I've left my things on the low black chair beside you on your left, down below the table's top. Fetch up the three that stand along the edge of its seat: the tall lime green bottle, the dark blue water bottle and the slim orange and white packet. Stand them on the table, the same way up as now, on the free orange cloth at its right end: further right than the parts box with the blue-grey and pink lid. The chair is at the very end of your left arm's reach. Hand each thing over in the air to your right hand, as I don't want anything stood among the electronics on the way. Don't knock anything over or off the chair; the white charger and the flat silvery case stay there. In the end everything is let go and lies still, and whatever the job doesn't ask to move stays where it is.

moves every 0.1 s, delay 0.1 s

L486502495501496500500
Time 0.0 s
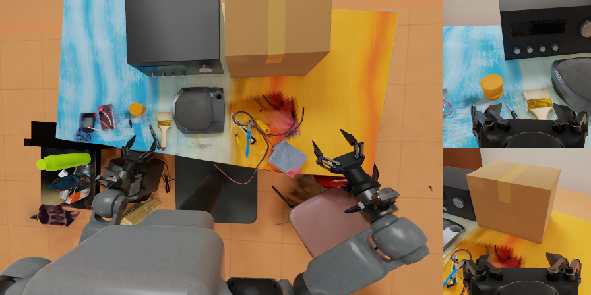C597 R566668249470559575592499538090e532648126 L401704249514559580599499484089e378630106

L473504490501493501500
L456510483501488502500e497483489
L447510481502485502500e496481489
L438514475502484502500
L431513473503482502500
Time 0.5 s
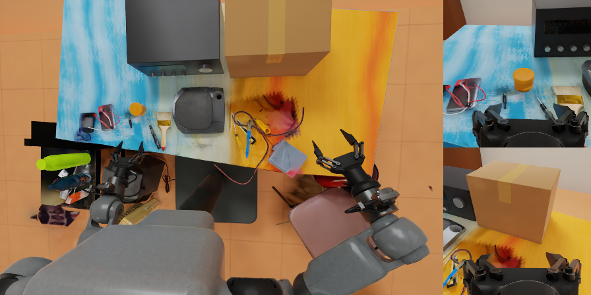C597 R566668249470559575592499538090e532648126 L382706244498555584600501502089e378625102

L427515471502481503500e501489493
L428514472502481503500e494492497
L430513473503482503500
L430513472503482502500
L429514471503481502500e495504504
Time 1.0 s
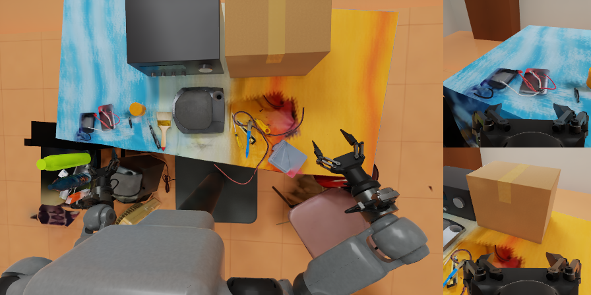C597 R566668249470559575592499538090e532648126 L345711231468548581593503535089e380621100

L428512473503481503500e489507507
L430513474502482503500
L429512474503481502500
L429512473504481502500e492516514
L429512472503481502500e488517516
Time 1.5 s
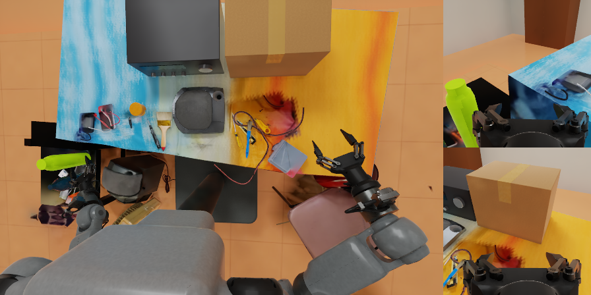C597 R566668249470559575592499538090e532648126 L308717219440542568576502565089e379627104

L430512474502482503500
L431510475503482503500
L442510478503484502500
L452508481502487502500
L468506487502491501500e488507512
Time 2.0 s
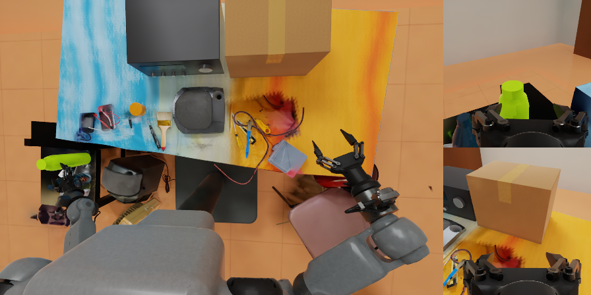C597 R566668249470559575592499538090e532648126 L275722207420536549552500585089e375637113

L478503491501494501500e489503508
L491503496
L498501499
hold
hold
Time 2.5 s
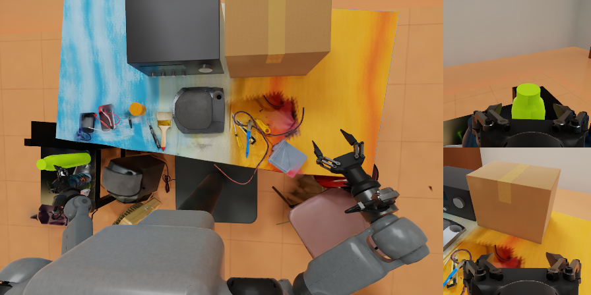C597 R566668249470559575592499538090e532648126 L267723204417534543546500589089e371640118

hold
L492503504
L485506509
L476510515
L471514517500501499500
L470515515
L471515511
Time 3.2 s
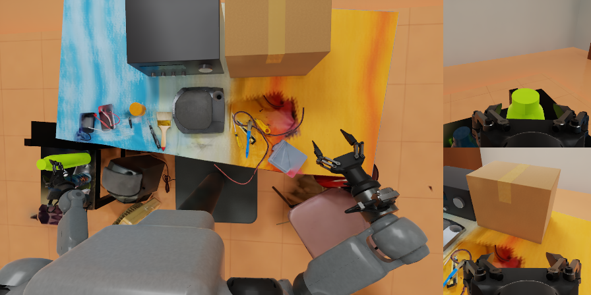C597 R566668249470559575592499538090e532648126 L257727211417534544547499588089e366643126

L479512508
L484508505
L492506502
L496504501
L499502501500500500460
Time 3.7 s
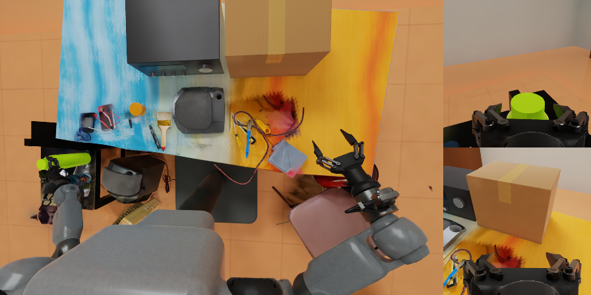C597 R566668249470559575592499538090e532648126 L249731215417535544547499589089e360646135

L499500501500500500460
L499500500500500500460
L499500500500500500460
L499500500500500500460
L500500500500500500460
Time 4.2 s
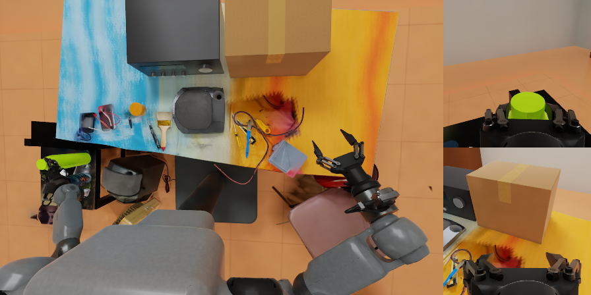C597 R566668249470559575592499538090e532648125 L248731215417535544546499589062e360646135

R492499502501498501500 L500492500
R483499504502495502500 L500484500
R475498506503493502500e509489490 L501470501
R472498507503492503500e513485486 L502460503501502501490
R465501505502490503500 L509449506501505502490
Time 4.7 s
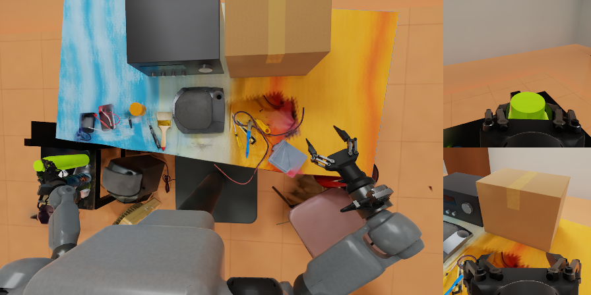C597 R558666252463555575590500544090e533646124 L249725214418536543547500589062e360642129

R461499507503489503500 L514442505501506502490
R456497510505487504500e515491497 L522436507502510501490
R453495512506486504500e521488497 L529434507502513501490
R452500508504486504500 L535433506501515502490
R452499509504487505500 L540434507501517502490
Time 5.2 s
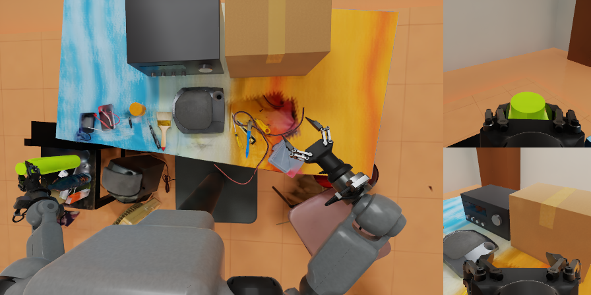C597 R537665257444546569578501562090e539643123 L260697216426536557560500580062e362625111

R452497511504487504500e519497510 L542435507501519501490
R452496512504488504500e523494511 L542435506501519501490e517453471
R452498509503488503500 L541436506501519502490e519455475
R451497510503489502500 L541436506501518502490
R452496512503491502500 L543443511501518502490
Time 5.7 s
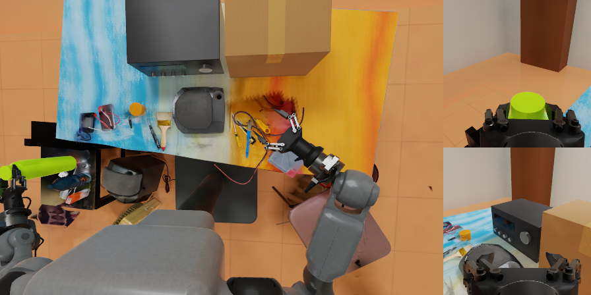C597 R513664262428537558563501577090e546643129 L282666218449535579584499555062e368601095

R451495511502492502500e509505518 L546450516501518502490
R451495511501494501500e508506519 L549459523501518501490
R451495510501494500500 L550465528500517501490
R451495510501494500500 L553475535500517501490
R451494511501494500500 L557480542501517501490
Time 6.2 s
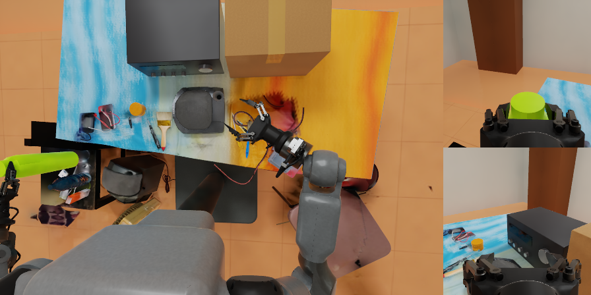C597 R489662268421535551554501584090e548647139 L307646228476534591597500526062e369585092

R452494510501495500500 L559485545501517500490
R454494510501495500500 L559486546501518500490
R460494508501495501500 L559487546501518501490
R465494508501496501500 L559486546501517501490e465514521
R473497507 L561487543501516500490e465517524
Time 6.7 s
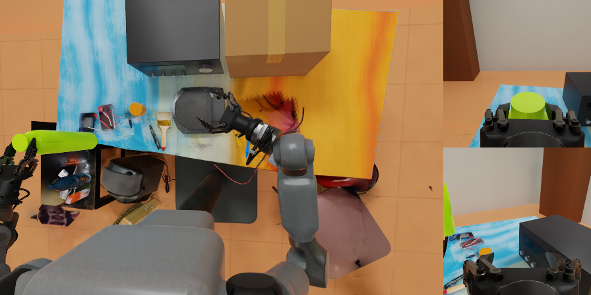C597 R468661274417535544547500588090e547653151 L337641250505535594600500495062e355585099

R477497506500498500500 L562487541502516500490
R484498504 L564490535502515500490
R490498503 L566492531501514500490
R495500502 L569494525501513500490
R498500501 L572493522501512500490
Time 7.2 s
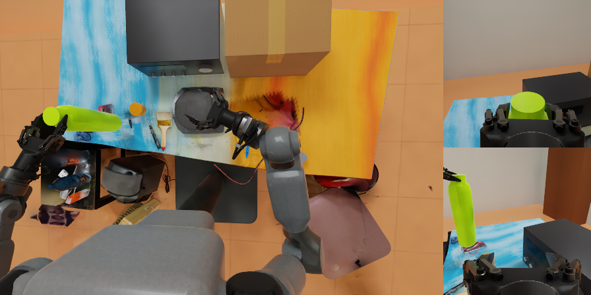C597 R459660276416535542545500589090e545656157 L369638268528534589595500470062e336591116

L574495518501511500490e467511548
L575495517501511499490e466508559
L575495515501511499490
Re494503500 L575496515501511500490
Re493503500 L575496514501511500490
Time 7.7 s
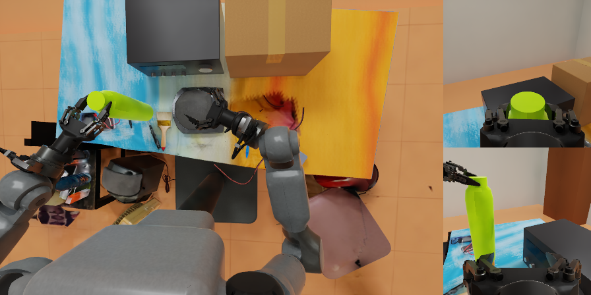C597 R459660276416535542545500589090e545656157 L406637277544534583588500453062e319590149

L573497513501512500490
L566499512501511501490
L560501513501509501490e532457605
L550499511500507500490e531477574
L540497509501506500490
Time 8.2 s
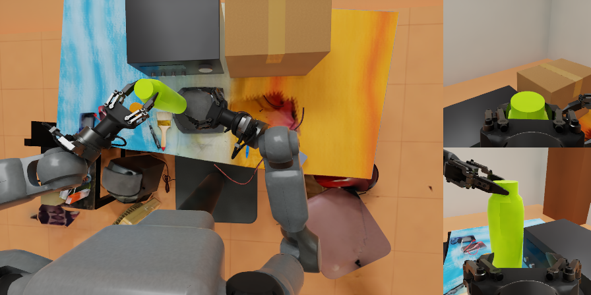C597 R459660276416535542545500589090e543657157 L440637283558534574579500439062e321565208

L526496508502504499490
L517496506
L507497504
L503496502
L501496501
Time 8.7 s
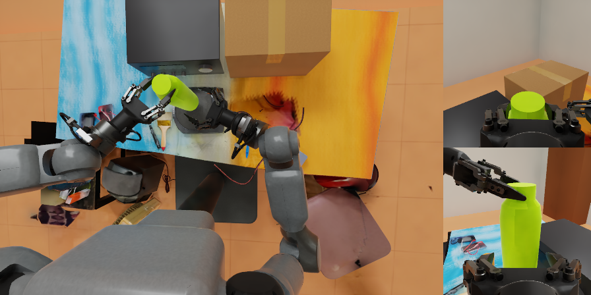C597 R459660276416535542545500589090e543657157 L450637285561534571576500435062e329563221

L501496501
L501496501
L501496501
L501497501
hold
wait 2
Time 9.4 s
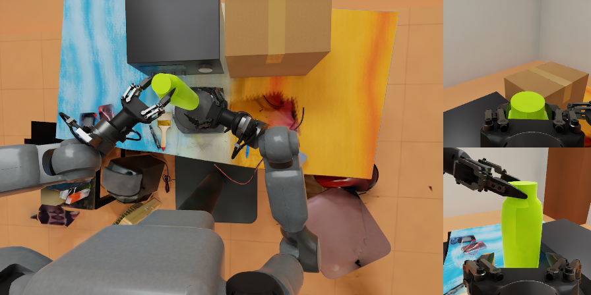C597 R459660276416535542545500589090e543657158 L450636286561533572576500435062e329563221

hold
R494504504
R488509508
R479512512
R474514514501499500500
R472512513e473512515
R472510512e470512513
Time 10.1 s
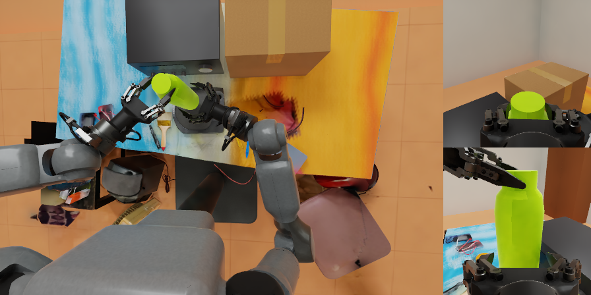C597 R452666282417536542545499589090e538660163 L450636286561533572576500435062e329563221

R476504509
R483502506
R490501504
R494500502e488503501
R497500501500500500460e488503499
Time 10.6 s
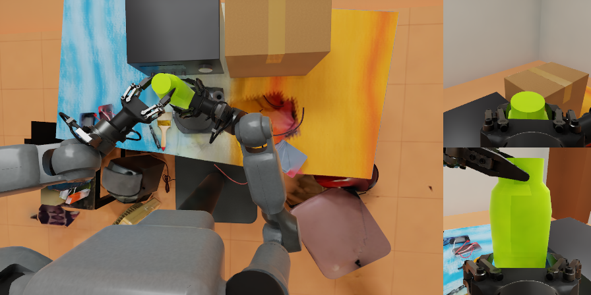C597 R443669285416535542545499590090e530663167 L450636286561533572576500435062e329563221

R498499501500500501460
R499500500500500500460
R500500500501500500460
R500500500501500500460
hold
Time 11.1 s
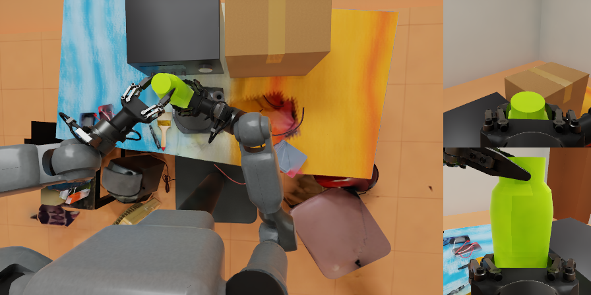C597 R443669285416535542544499590079e528664167 L450636286561533572576500435062e329563221

L500500500499501500528
L500499500499501500528
L497494498500500501524
R499497500 L494491495499499501508
R499497500 L489486492
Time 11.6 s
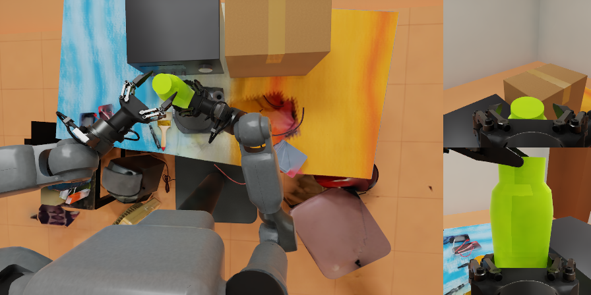C597 R443670285416536542545499589079e528664166 L450634285562533572576500435088e327563218

R499497500 L484486491499498500500
R513498501500502500490e498500495 L471493489499495500500
R528499503500503500490e503498490 L463498486499494500500
R546502505500506500490 L451510485498491500500
R557503505499507500490 L444517485498489500500
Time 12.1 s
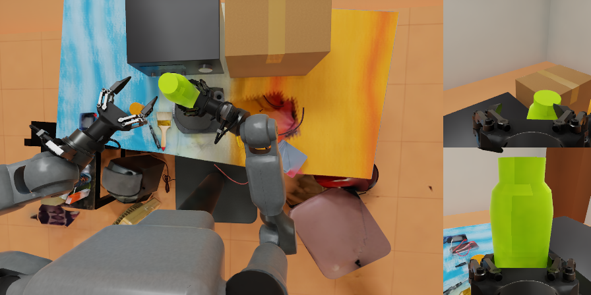C597 R450669286417535545547499588079e528663164 L436629281556533576581501441089e318568196

R569505505499509500490 L439524485497488500472
R575505506500509500490 L437524486497487499472
R579508506499511499490 L435525486497486499480
R579507507498512499490 L433525486498486499495
R578506506499514500490 L433527486498487500500
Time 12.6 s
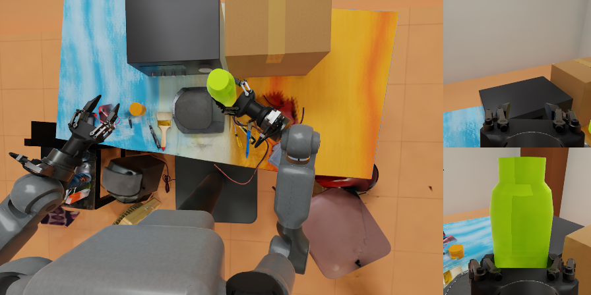C597 R485670288425534557561500580079e535659154 L404639274538534586591500459061e321596143

R579505506500516500490 L432528486497487500500
R578506505499518500490 L432528485497487500500e533503454
R578505506499519500490 L432528485498487500500e532505462
R576505505499519500490 L435529483498486500500
R577505505499520500490 L437530479497485500500
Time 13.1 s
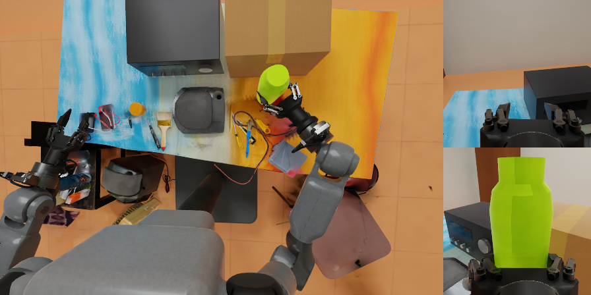C597 R524671291445534576581500558079e535657147 L369651268517536592598500482061e337598117

R576504505499520500490 L442532473498485499500
R576504504500520501490 L446534469498484499500
R576505505500519501490e502500503 L451540461497482499500
R576506506500518501490e506500507 L456540457498481499500e536509477
R575510507499516500490 L459542454498481498500e537512479
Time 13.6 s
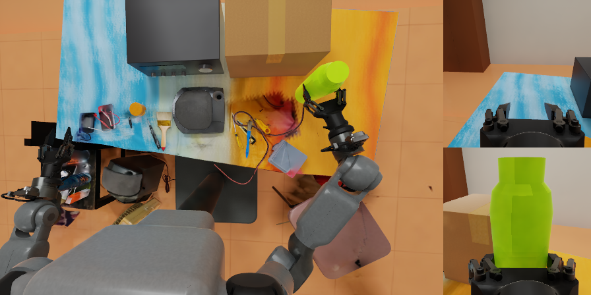C597 R559673293472534590596501530079e533658146 L342664256492537593600501508061e348598106

R575512509500515500490 L459541455498481498500
R571516510500512500490 L459541454498481498500
R568520510500510499490 L460542454499480498500
R556521509500508499490 L460542453499480498500
R545521507500507500490 L461542454498481498500
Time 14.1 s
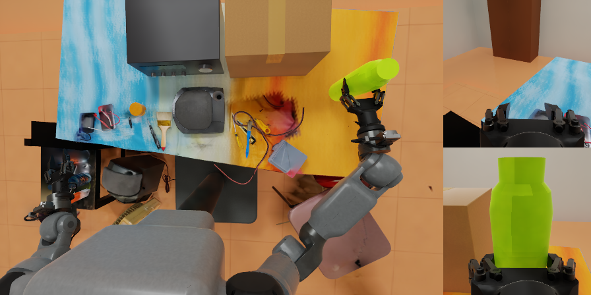C597 R594682296494535594600501506079e539658155 L319683233461538584590500543061e365604098

R528519505500504500490 L460542454498481498500
R518517503 L461541454499480498500
R508512502 L461542453499480498500
R504508501 L461542454499480498500
R502503501 L460542453499480498500
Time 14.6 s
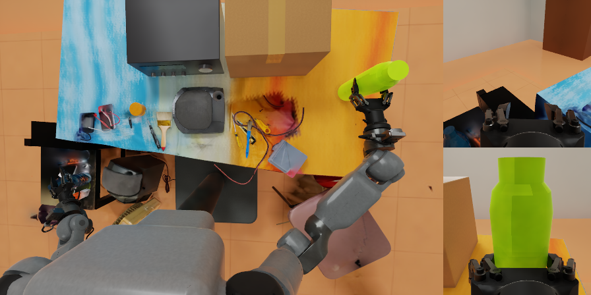C597 R607692298500535594600501500079e542658161 L295704208432540562567500574061e375617099

R501501500 L461541454499481498500e498522514
L462540454499481498500e494521515
L464539457499482498500
L470533465499485498500
L475527471499488499500
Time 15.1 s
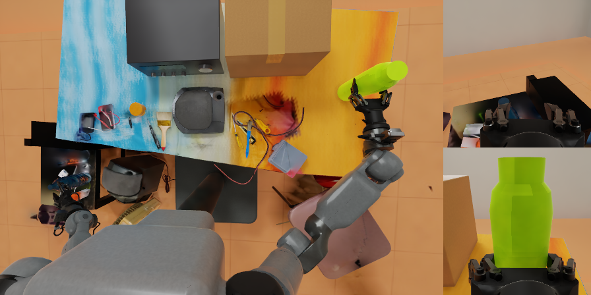C597 R607693298500535594600501500079e542658161 L274722185416542535538500592061e376628106

L483519481500492499500
L490514487500495499500e492505507
L496508494e492500503
L501506500
L503505501
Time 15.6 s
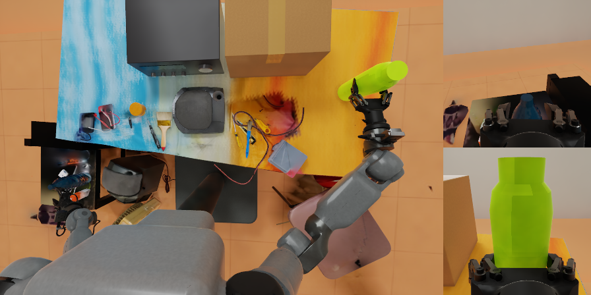C597 R607693298500535594600500500079e543658162 L267728178413542525528500596061e374633110

L502504501
L502504501
L502504501
L502502501
hold
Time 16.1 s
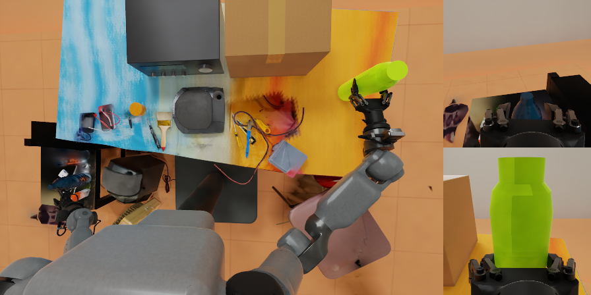C597 R607692298500535594600500500079e543658162 L267729178413542525528500596061e373633110

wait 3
R501500500 L493505503
R501501500 L486509505
R500502500 L476512506
R500502500 L471516505
R500501500500501500514 L470515505
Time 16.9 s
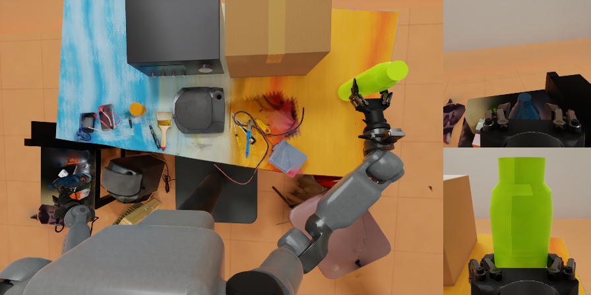C597 R608693298500535594600500500079e543658162 L261733181413543526529499596061e370636115

R500501499500501500511 L473515503
R499501499500500500509 L480512501
R499504498 L485509500
R499505498 L492506499
R499504499 L496503499
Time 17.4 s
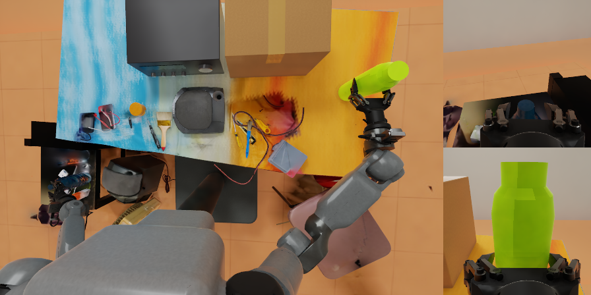C597 R608692298501534594600499500088e542658162 L250738183413543526528500596061e364641124

R499503499 L498502499500499500460
R499502499 L498501500500499500460
L499500500500500500460
L499500499500500500469
L500500499500500500471
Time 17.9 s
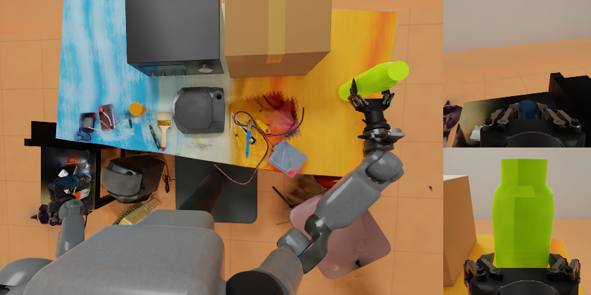C597 R608692298501534594600500499088e542658161 L249739183413543525528500596030e363641125

L500500499500500500471
R500499497 L500492499500500500471
R500497494 L500484500
R500495490 L500470501
R501494488 L500461504501501501490
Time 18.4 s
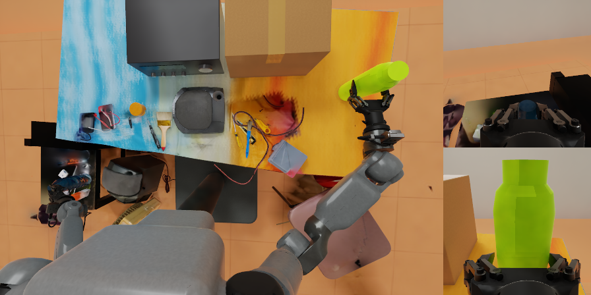C597 R607692297500534594600500500088e542658160 L250736182414544525528500596030e363638122

R501493483 L506451509501505501490
R501491479 L511444512501508502490
R500490475 L518439516502511502490
R499489473 L523437520502514501490
R493488473 L530436524501518501490
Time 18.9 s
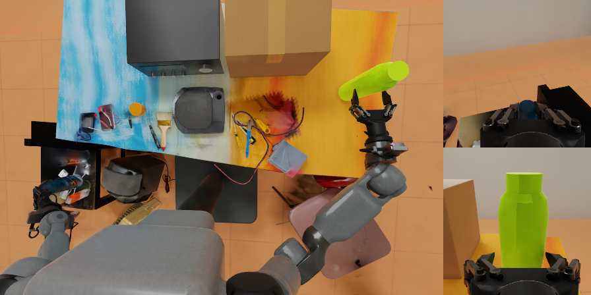C597 R607688287500534594600500500088e539657152 L256712186418544536540500592030e364622107

R487486473 L533436526501520502490e511452471
R477485476500499500500 L536437527501521502490e512452476
R470485478 L536437526501522502490
R458485484500495500500 L536437527501523502490
R451486488500492500500 L536438526501522502490
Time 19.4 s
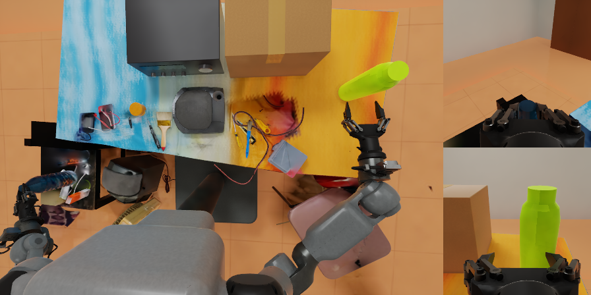C597 R596681276498535594600500502088e532656140 L275682199437543564571499570030e368597094

R446487493500488500500 L537442527501521502490
R442489496500485501500e505488479 L537445528501521501490
R441491498500482500500e516486483 L540453532501520501490
R441493498500479499500 L542459535501519502490e504484499
R442493500500479499500 L547469540501518501490e501497500
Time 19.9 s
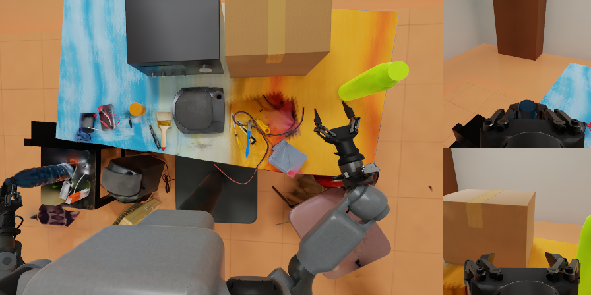C597 R567675274474534590596501527088e531652131 L297658213465543583592499538030e368577092

R442492501500479499500 L548474544502517501490
R441491501500478499500 L551482548502517501490
R442491502500478499500 L554487550501516501490
R442491503501480500500 L554488550501516501490e477516510
R441490502501482500500 L555487551502516501490e473521514
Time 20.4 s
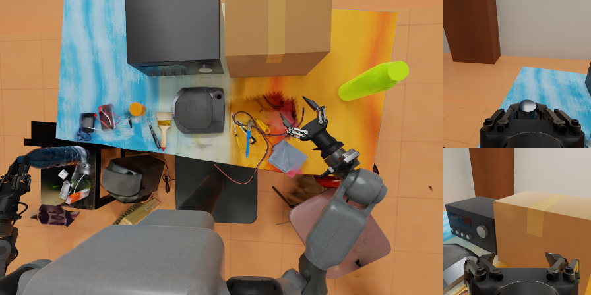C597 R536672274443535574580501561088e541649134 L323650234491543590600500510030e361576095

R441490501501485500500 L554486552503516500490
R441491502501486499500 L556488550502517500490
R441492501501488499500e510500512 L557489546501515500490
R441490501501490500500e507502512 L559490543501514500490
R440491500500491500500 L563490537502514500490
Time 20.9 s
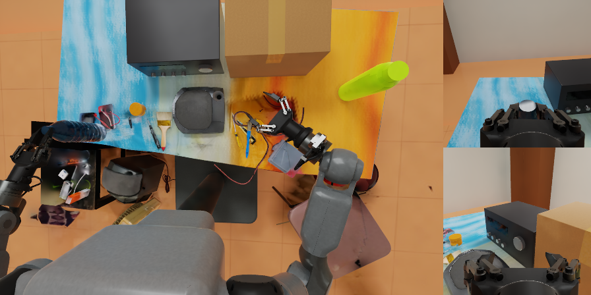C597 R506668275427534559563501578088e546650141 L351646258516543589598500483030e343584108

R440491501501492500500 L564491532502514500490e467517537
R440490501501492500500 L568493526501512500490e469517540
R439490500501492500500 L570492524502511500490
R445489501501492500500 L574493519502512499490
R450490500501493501500 L574495516501511499490
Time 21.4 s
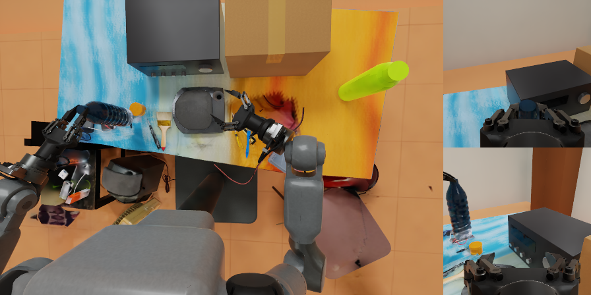C597 R477665276420535548552501586088e545654148 L384645272534543584593500462030e325589132

R460492502501495500500e490510518 L573495516501511500490
R466493501501496500500 L574494515502512500490
R477494501501497501500 L573495515502511499490
R485496500 L572496514501511500490
R494499501 L565497513501510500490
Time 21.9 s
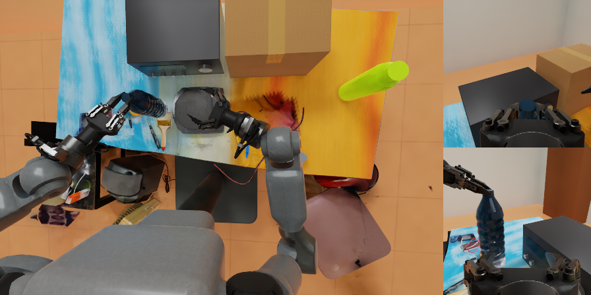C597 R460663276416535542545501589088e541657156 L422645279549542576584499446030e314579179

R498499501 L558496514502509500490e530470591
L547496512502507500490e529480568
L538495511502505500490
L525496509501503499490
L518494506501503499490
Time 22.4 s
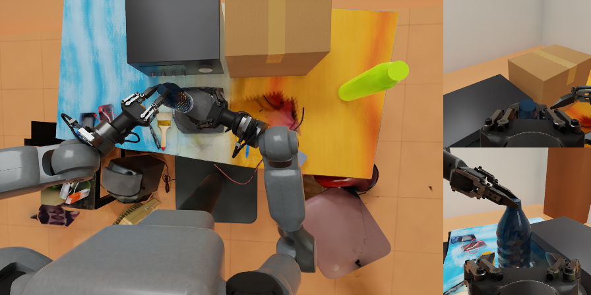C597 R459663276416534542545501589088e540658156 L446645284558543569577500436030e326567218

L508495504
Re495502500 L504495503
Re495502500 L502496502
L502495502
L502495502
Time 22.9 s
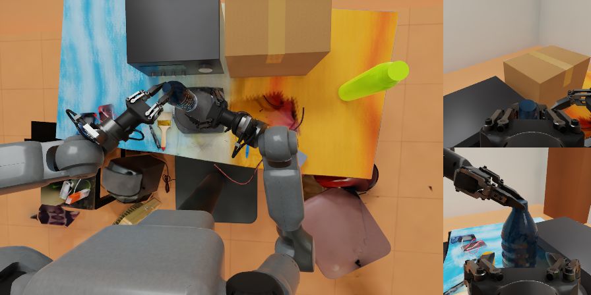C597 R459663276416534542545501589088e540658156 L449645285559543568576500435030e328566222

L502495502
L501496501
L501497501
L501497501
L501498501
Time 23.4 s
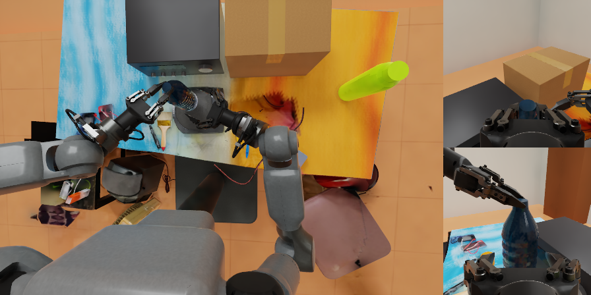C597 R459662276416534542545501589088e539658156 L449644285559542568576500435030e328566222

hold
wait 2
R494504504
R487508508
R478511512
R473513514
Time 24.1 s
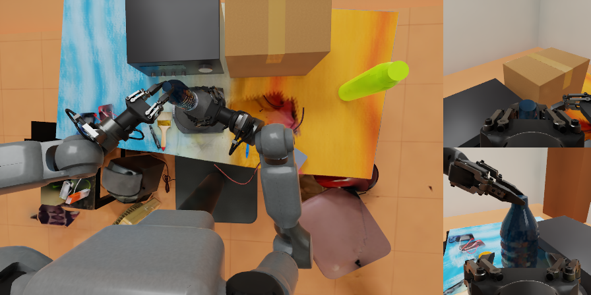C597 R456665279416535542545501589088e537659159 L450644285560542569576500434030e329566222

R471512513
R472510512e475510515
R477507509e477508511
R482503506
R490502503
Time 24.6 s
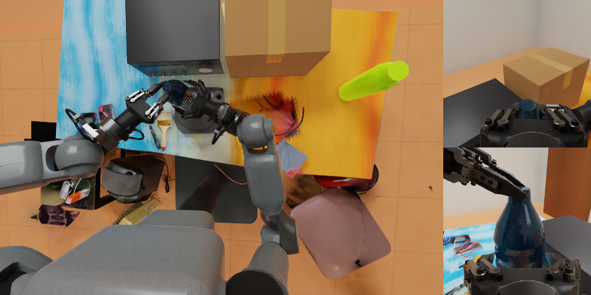C597 R444670285416535542545501589088e529663165 L450644285560542569575500434030e329566222

R494501502
R497501501500499499460
R498501500500499499460
R499501500500500500460e493502499
R499501500500500500460e493502498
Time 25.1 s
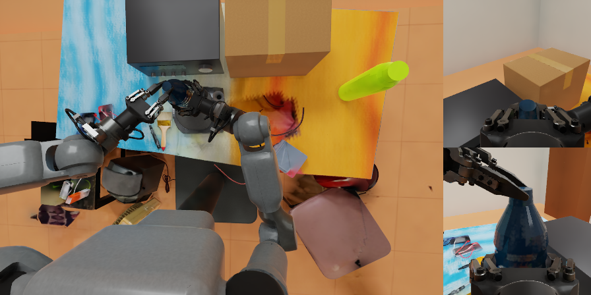C597 R442670286416535542544500590077e527664167 L450644285560542569576500435030e329566222

R499501500500500500460
R500501500500500500460
hold
L500500499500500500535
L500499499500500500535
L496493496500499500530
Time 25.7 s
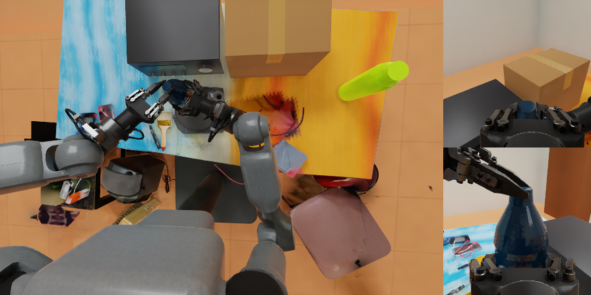C597 R442672286416536542545501589077e526664166 L450643285560541569575500434042e328566221

R498495500 L490489494499499501512
R513496499501501501490 L479488491498497501500
R527497497501503501490 L470490490498495501500
R546502496500505499490 L458498487497493501500
R556503494500506499490 L449502487497491501500
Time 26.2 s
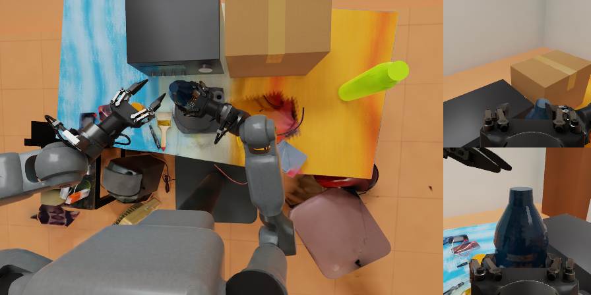C597 R449671285417534544547501588077e528663162 L440637282556542571578500438063e321567206

R568504494501507499490 L439511488496488501500
R574505493500507499490 L435516489496487501500
R577506493500509499490 L433520489495487500517
R577506493500510499490 L433519489495487500517
R577508491499511499490 L430519491496486501511
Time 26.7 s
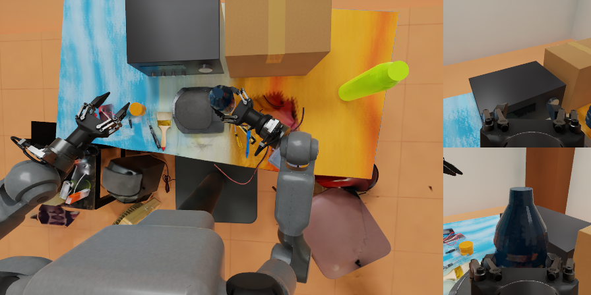C597 R479672281422534553556500583077e536658150 L412643277542548577588499452069e313586165

R578506492499513499490 L429519491496486501500
R577506492499515499490 L429521489495486501500
R577505492500516499490 L428521489495486502500
R576505491500516500490 L430521488495486502500
R577505491499517500490 L430522487495486501500
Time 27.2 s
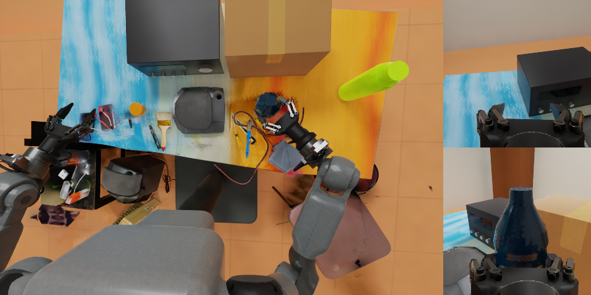C597 R521674276439534571576500565077e537652136 L373652273520554582597499477080e326597131

R577505492499517500490 L436525479496486501500e515490475
R576504492500516500490 L440527473496485501500e516488474
R576506492500516500490 L449531463495484500500
R576507493500515500490 L454532457496483499500
R575510494500514500490 L463536449496483498500
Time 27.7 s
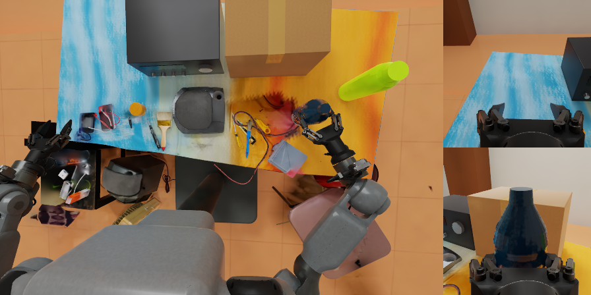C597 R555676272459535584590501544077e535650132 L345662263500558581600500500080e334594118

R576512496500512499490 L466537444497482498500
R571516499501510499490 L469538442497482498500
R568519500501509499490 L469539441496482498500
R554520500500507500490 L469538441496482498500
R544519501500505500490 L469538441496482498500
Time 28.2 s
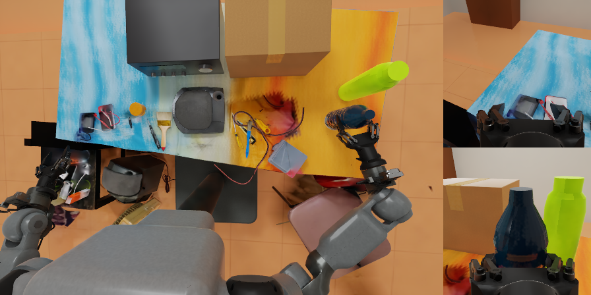C597 R593687268477535591597501524077e542651138 L325680234475562575594498534080e353593101

R528516502 L469539441496482498500
R517515502 L469538441497482499500
R507510502 L469538441497482499500e530513489
R504506501 L469538440497482498500e528515492
R503503501 L469537441497482498500
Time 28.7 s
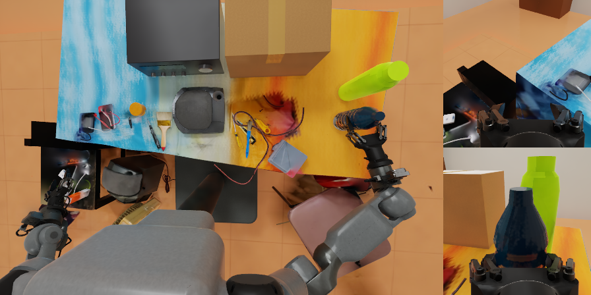C597 R602694268480535592598501521077e546651143 L308698206454565561579498562080e367596094

R503503501 L470537440497482498500
R502503500 L470538442497482498500
R502502500 L469540442497482498500
R502502499 L469543447498483497500
R502503499 L469546450499484497500
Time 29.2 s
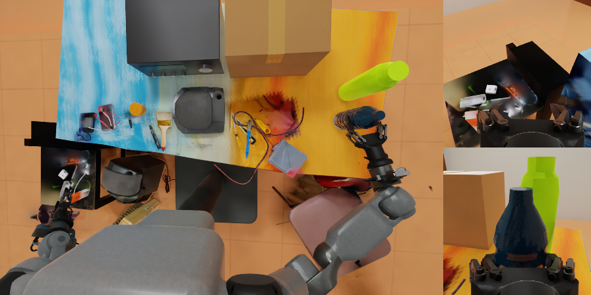C597 R603694269480534592598500521077e546651144 L292713182441568544559499581080e374604094

R502503499 L468550456500485496500e490528515
R502502499 L468554460500486495500e485531520
R502502499 L467554465499487496500
R502502499 L468554466499487496500
R502502499 L474546472500490496500
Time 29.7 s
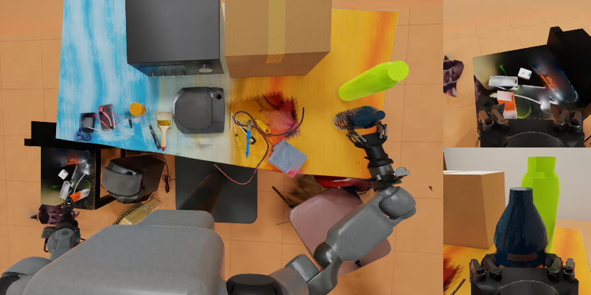C597 R603694269480534592598500521077e546651144 L272740161436572527534495594080e370621103

R501502499 L479538475500492497500
R501502499 L487528480499494498500
R501502499 L493519487499496498500
L498510493
L501504496
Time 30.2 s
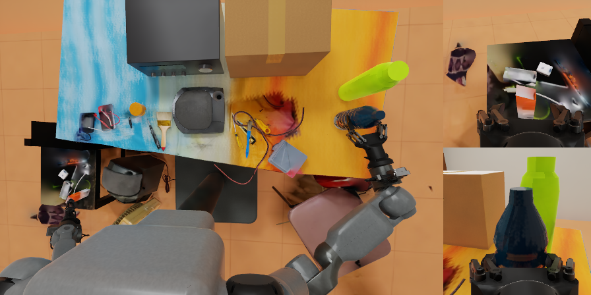C597 R603694269480534592598500521077e547651144 L263754153436574521524493597080e365631113

L503503497
L503503498
L503502498
L503502498
L502502498
L501501498
hold
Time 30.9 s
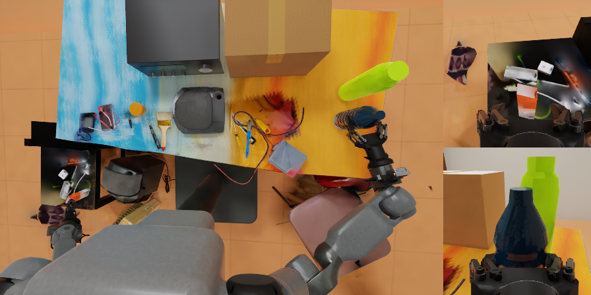C597 R603694269480534592598500521077e547651144 L264755153436574521523493597080e365632113

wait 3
R501501499500501500514 L495507502
R501501499500501500513 L489514504
R500501499500501500510 L482522508
R498499499 L477526507500499501500
R499499500 L477527505
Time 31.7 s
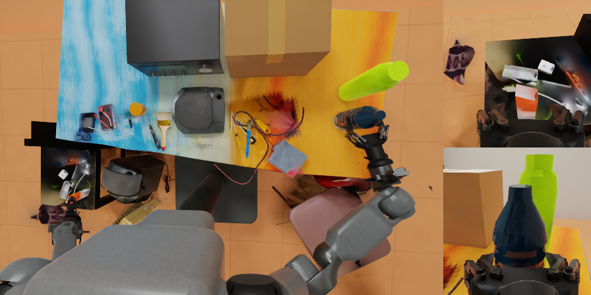C597 R603695269481535592598500520088e546651144 L259761155436574521523493597080e361637122

L479526503
L484519500
L489514498
L494509497
L496504498
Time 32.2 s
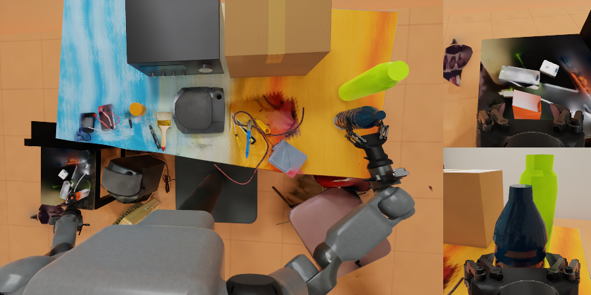C597 R603695268481535592598500520088e546651144 L251771158436574520522493597080e353645141

L498501499500500500460
L498500500500500500460
L498500502500500500460
L499500502500501500460
L500500502500501500460
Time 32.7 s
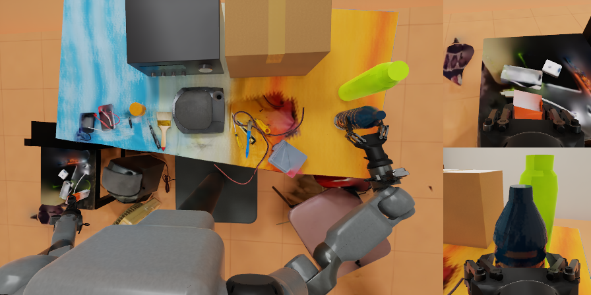C597 R603695268481535592598500520088e546651144 L250772157436574520522493597044e352645144

L499500501500500501460
L499500501500500501460
hold
hold
hold
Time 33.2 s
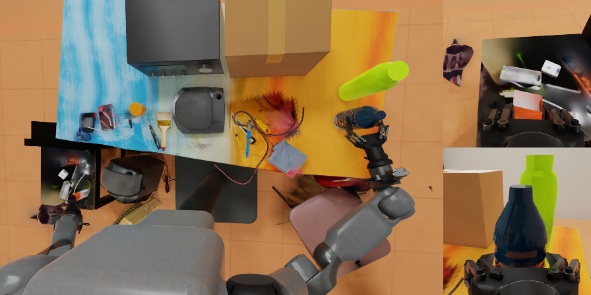C597 R603695269481534592598500520088e546651144 L250772157436574520522493597044e352645143

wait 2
R500498496 L500491501
R501497493 L500483501
R503497489 L502472504
R503497487 L504465507501502500490
R504495482 L508454515501506500490
R505494478 L512448521501508500490
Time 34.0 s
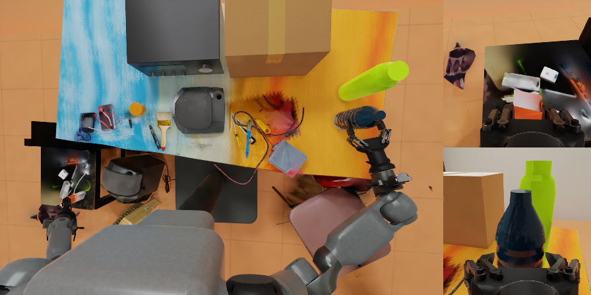C597 R604693264481534592598500520088e545650141 L251760157436574520523494597044e355637127

R505492474 L518446531501511501490
R504491472 L523446536500514501490
R497490470 L529447543500518501490
R490488469e489487469 L532448547500520501490
R478488471499499500500e485486466 L534450549500521500490
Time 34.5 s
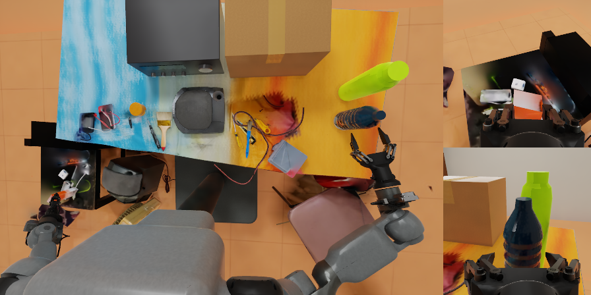C597 R604687252481533592598500520088e542647132 L262734173441574534546495589044e358618108

R470490473498498500500 L534450550500521501490e498466485
R459490482499495500500 L533450551500521502490e496468489
R451490489499493500500 L534450550500521501490
R446493498499490500500e493486480 L533451548499521501490
R442496503500487500500e501485483 L533450550499521501490
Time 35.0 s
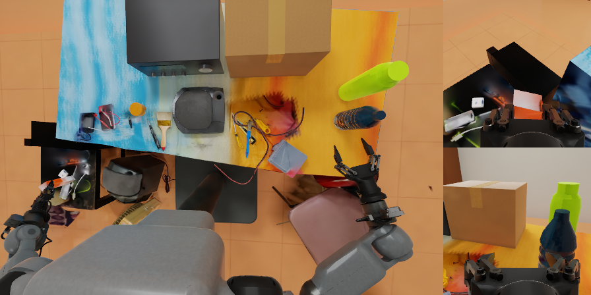C597 R588680244475534591596500526088e534643120 L278712194455574551573497569044e355601102

R440499508499484500500 L537454549499521501490
R440499512499483500500 L539458548500520501490
R441499515500483500500 L544466547500519500490e489485505
R440499515500482500500e524492506 L546470547500519501490
R440499516500482499500e528491508 L551477548501519501490
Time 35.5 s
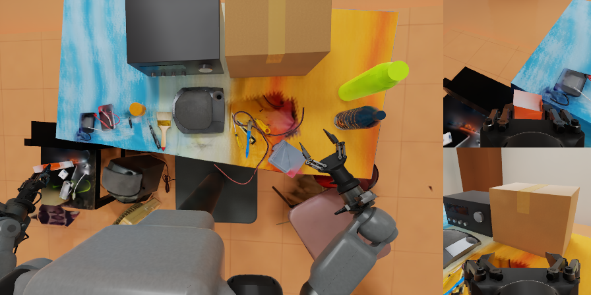C597 R558679249452534581586501550088e536639117 L298690218475574562592499538044e349588103

R440500514499482499500 L555483547500518500490
R441499514499484500500 L559487546500517499490
R441498515500485500500 L559487547500517500490
R440499515501487499500e517503518 L560489546500517500490
R440499516500489499500e514504519 L560489546501518500490e466498539
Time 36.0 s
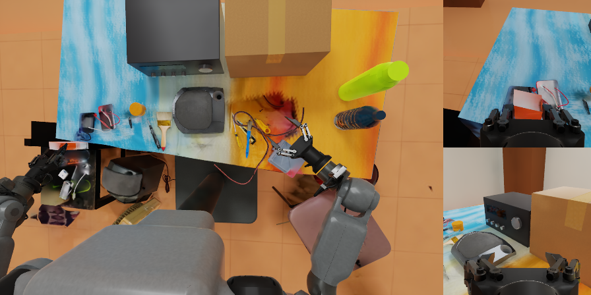C597 R528678257431534564568501573088e546639124 L326682241495574567600500508044e338587113

R440500513499490500500 L561491543501516500490e465496545
R440498515501492500500 L561492540500515500490
R440498515501493500474 L565492535499512499490
R439497514500493500474 L565492532500510499490
R440498515500493500482 L570494526500508500490
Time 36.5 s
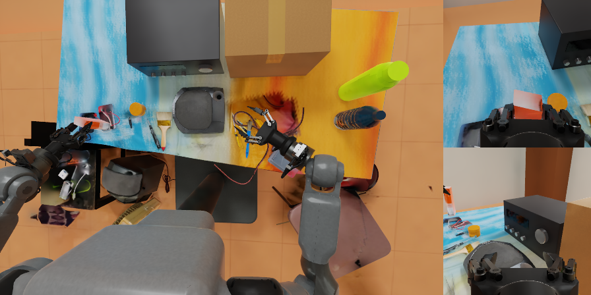C597 R496678266422535552556500583074e549645135 L360677264514574566598500480044e321586141

R440497515501493501495 L571495522500505500490
R445497514501494501500e485520528 L576495517500504499490
R449498513501495501500e482519526 L574496514
R458497511501496501500 L574498512
R466499509500497500500 L574499512
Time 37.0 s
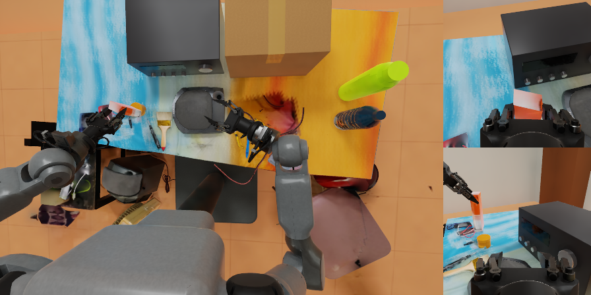C597 R469678273417534544547500588062e544654148 L396674275517573566597499475044e316578188

R478500506 L574498512
R485500504 L573497514
R493501502e486507503 L568498514
R497501500e486506501 L562498514
L550498512
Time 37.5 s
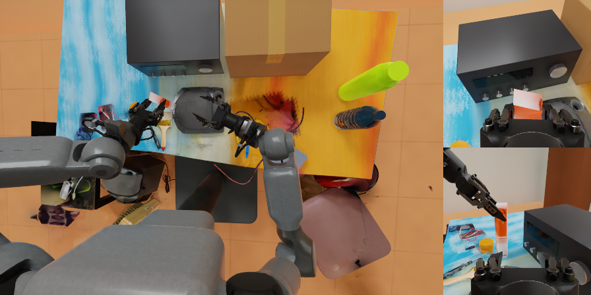C597 R460678275416535542545500589062e540657153 L432673281518574565596500474044e338575234

L541497511
R501502500 L526499507
R501502500 L517499505
Re493503501 L507500502
Re493503501 L503500500e506497504
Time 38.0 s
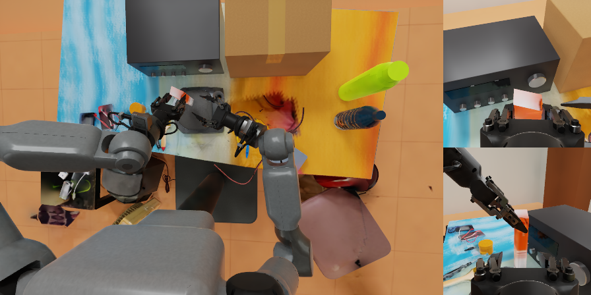C597 R460678275416535542545500589062e538658152 L448672285519573565596500473044e353578247

hold
hold
hold
hold
R494504504
R487507509499499500500
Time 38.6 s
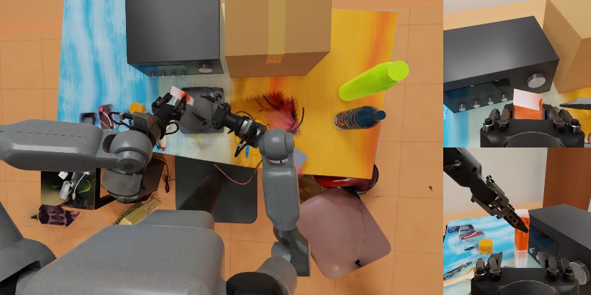C597 R460678276417535543546500589062e536659153 L448673285518574565596499473044e354578247

R477510513
R473511516
R471511514e476510515
R472509513e475509514
R476504510
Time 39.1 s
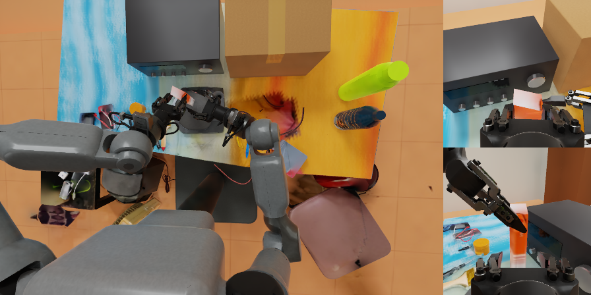C597 R450684283417536542545501589062e530662160 L448673285518574565596499473044e354578247

R482503507
R490502504
R494501502
R497500501501500500460
R498500500501500500460
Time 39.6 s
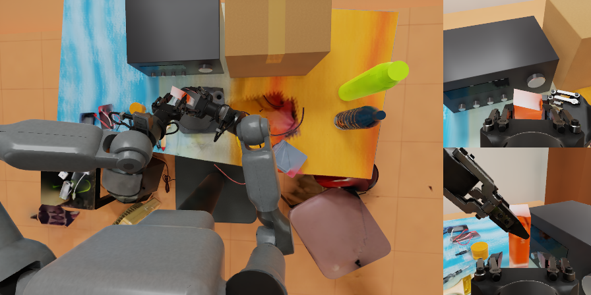C597 R444686286416535542545501589057e525664163 L448673285518574565596499473044e354578247

R498500500500500500460
R498500500500500500467
R500500501500500500473
R500500501500500500473
R500500500500500500473 L500500500500500500535
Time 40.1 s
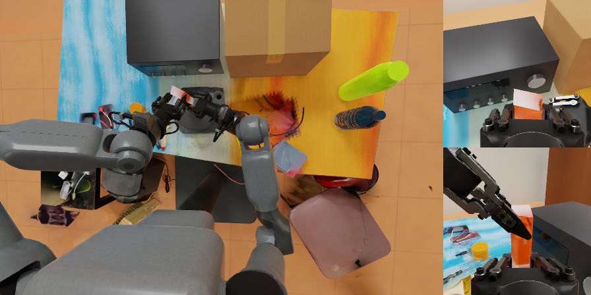C597 R443686285416535542545501589027e525664163 L448672285518574565596499474044e354577247

L500499500500500500535
L500492497500500500531
L499484496500500500512
L494474494
L488469493
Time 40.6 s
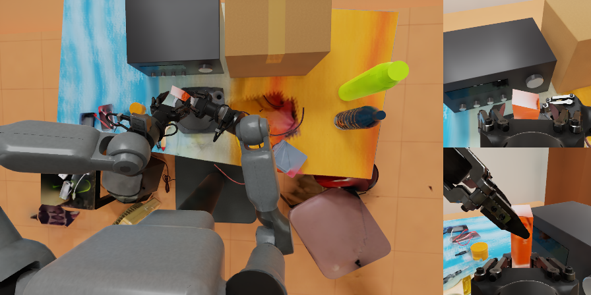C597 R443686286416535542545501589027e525664163 L448668283519574565596499473078e353575246

R512500496500502500490 L485470494
R525501492500503499490 L483473495e481479483
R540504487500505498490 L486480497e486482486
R549505484500506498490 L489487499
R559507479500507498490 L493495499
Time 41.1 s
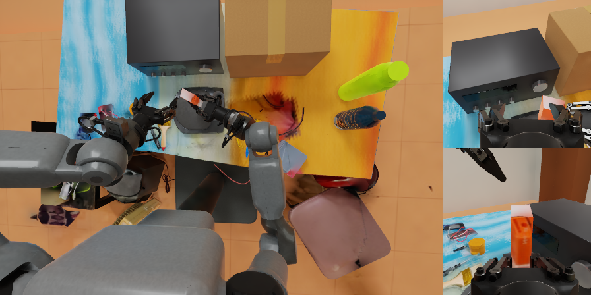C597 R454686282419536546550500587027e528661155 L441656281519574565596499473078e344566239

R566508477499508497490 L497499500
R569509476499509497490
R569507476500509497490
R569509475499511497490
R569508475499513498490
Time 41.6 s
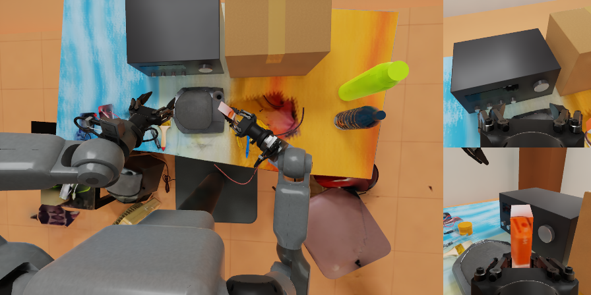C597 R487689271428538558563498578027e535652135 L440655280519574565596499473078e343565238

R568508475499515499490 Le503495502
R568508476499517499490e495475462 Le503494502
R568507476499518500490e495474465
R568508474498517500490
R568509475498518499490
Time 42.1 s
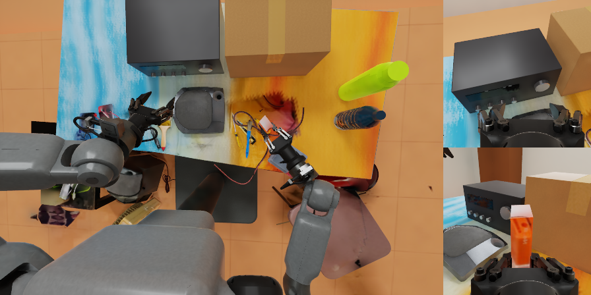C597 R521691260448539576582498558027e532641117 L440655280518574565596499473078e343564238

R568508476499519499490
R567507476500518500490e495482481
R569508476500518500490e501481484
R568512477498516499490
R567512480499515499490
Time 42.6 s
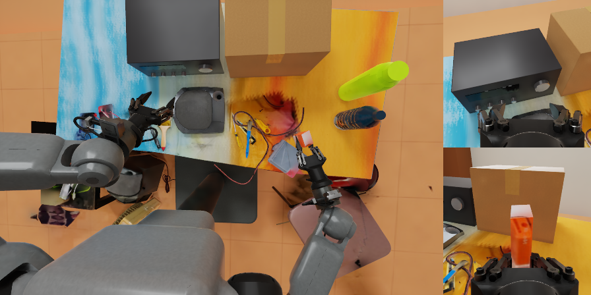C597 R556695248475539588596498528027e528634109 L440655280518574565596499473078e343564238

R567514484500514500490
R568517487500513500490e516501507
R563519492500510499490e523503512 Le503495502
R557522495500508499490 Le503495502
R545521498500506500490
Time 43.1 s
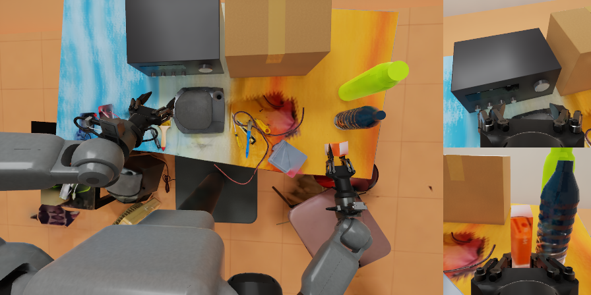C597 R586702240494540591600498508027e532634110 L440655280519574565596499473078e344563238

R535520499500504500490
R522516500
R512514501500502500490
R504509502
R501506502
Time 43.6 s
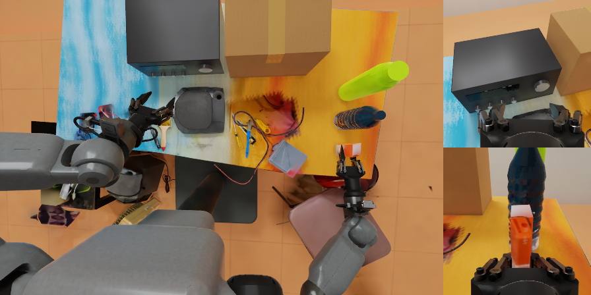C597 R601712239501540592600499500027e537639118 L440655280518574565596499473078e344563238

R500503501
R500502501
hold
hold
hold
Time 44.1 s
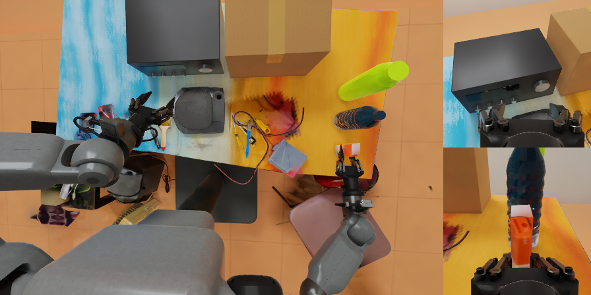C597 R601714239501540592600499500027e537640119 L440655280518574565596499473078e344563238

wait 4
R500501500
R500502500
R500502500500500500540
R500500500500500500540
R500498495500500500540
R500497491500500500538
R501491481500500500524
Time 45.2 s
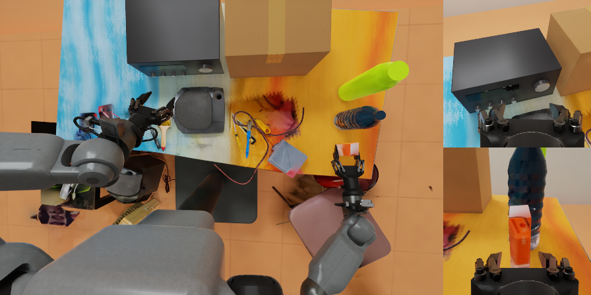C597 R601714238500540592600498500070e537639118 L440655280518574565596499473078e344563238

R501487473500500500513
R502483467
R502481465
R502485472
R501491479
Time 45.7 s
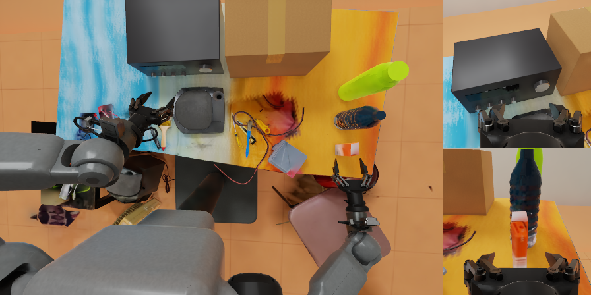C597 R601707227500540592600498501088e535634111 L440655280518574565596499473078e344563238

R500495490e501489492
R500498495e503492495
R499501498
hold
hold
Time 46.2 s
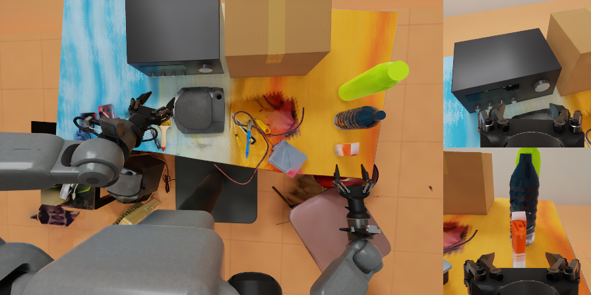C597 R601705222500540592600498500088e534630108 L440655280518574565596499473078e344563238

hold
hold
hold
hold
hold
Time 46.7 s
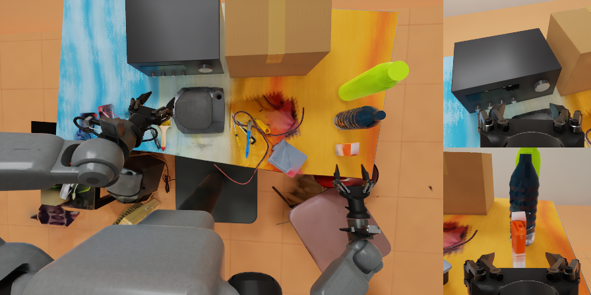C597 R601705222500540592600498500088e534630107 L440655280518574565596499473078e344563238

hold
hold
hold
hold
hold
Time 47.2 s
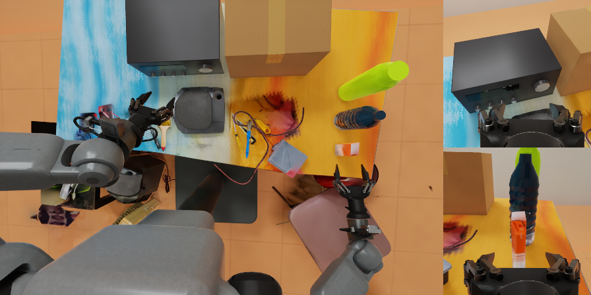C597 R601705222500540592600498500088e534630107 L440655280518574565596499473078e344563238

done
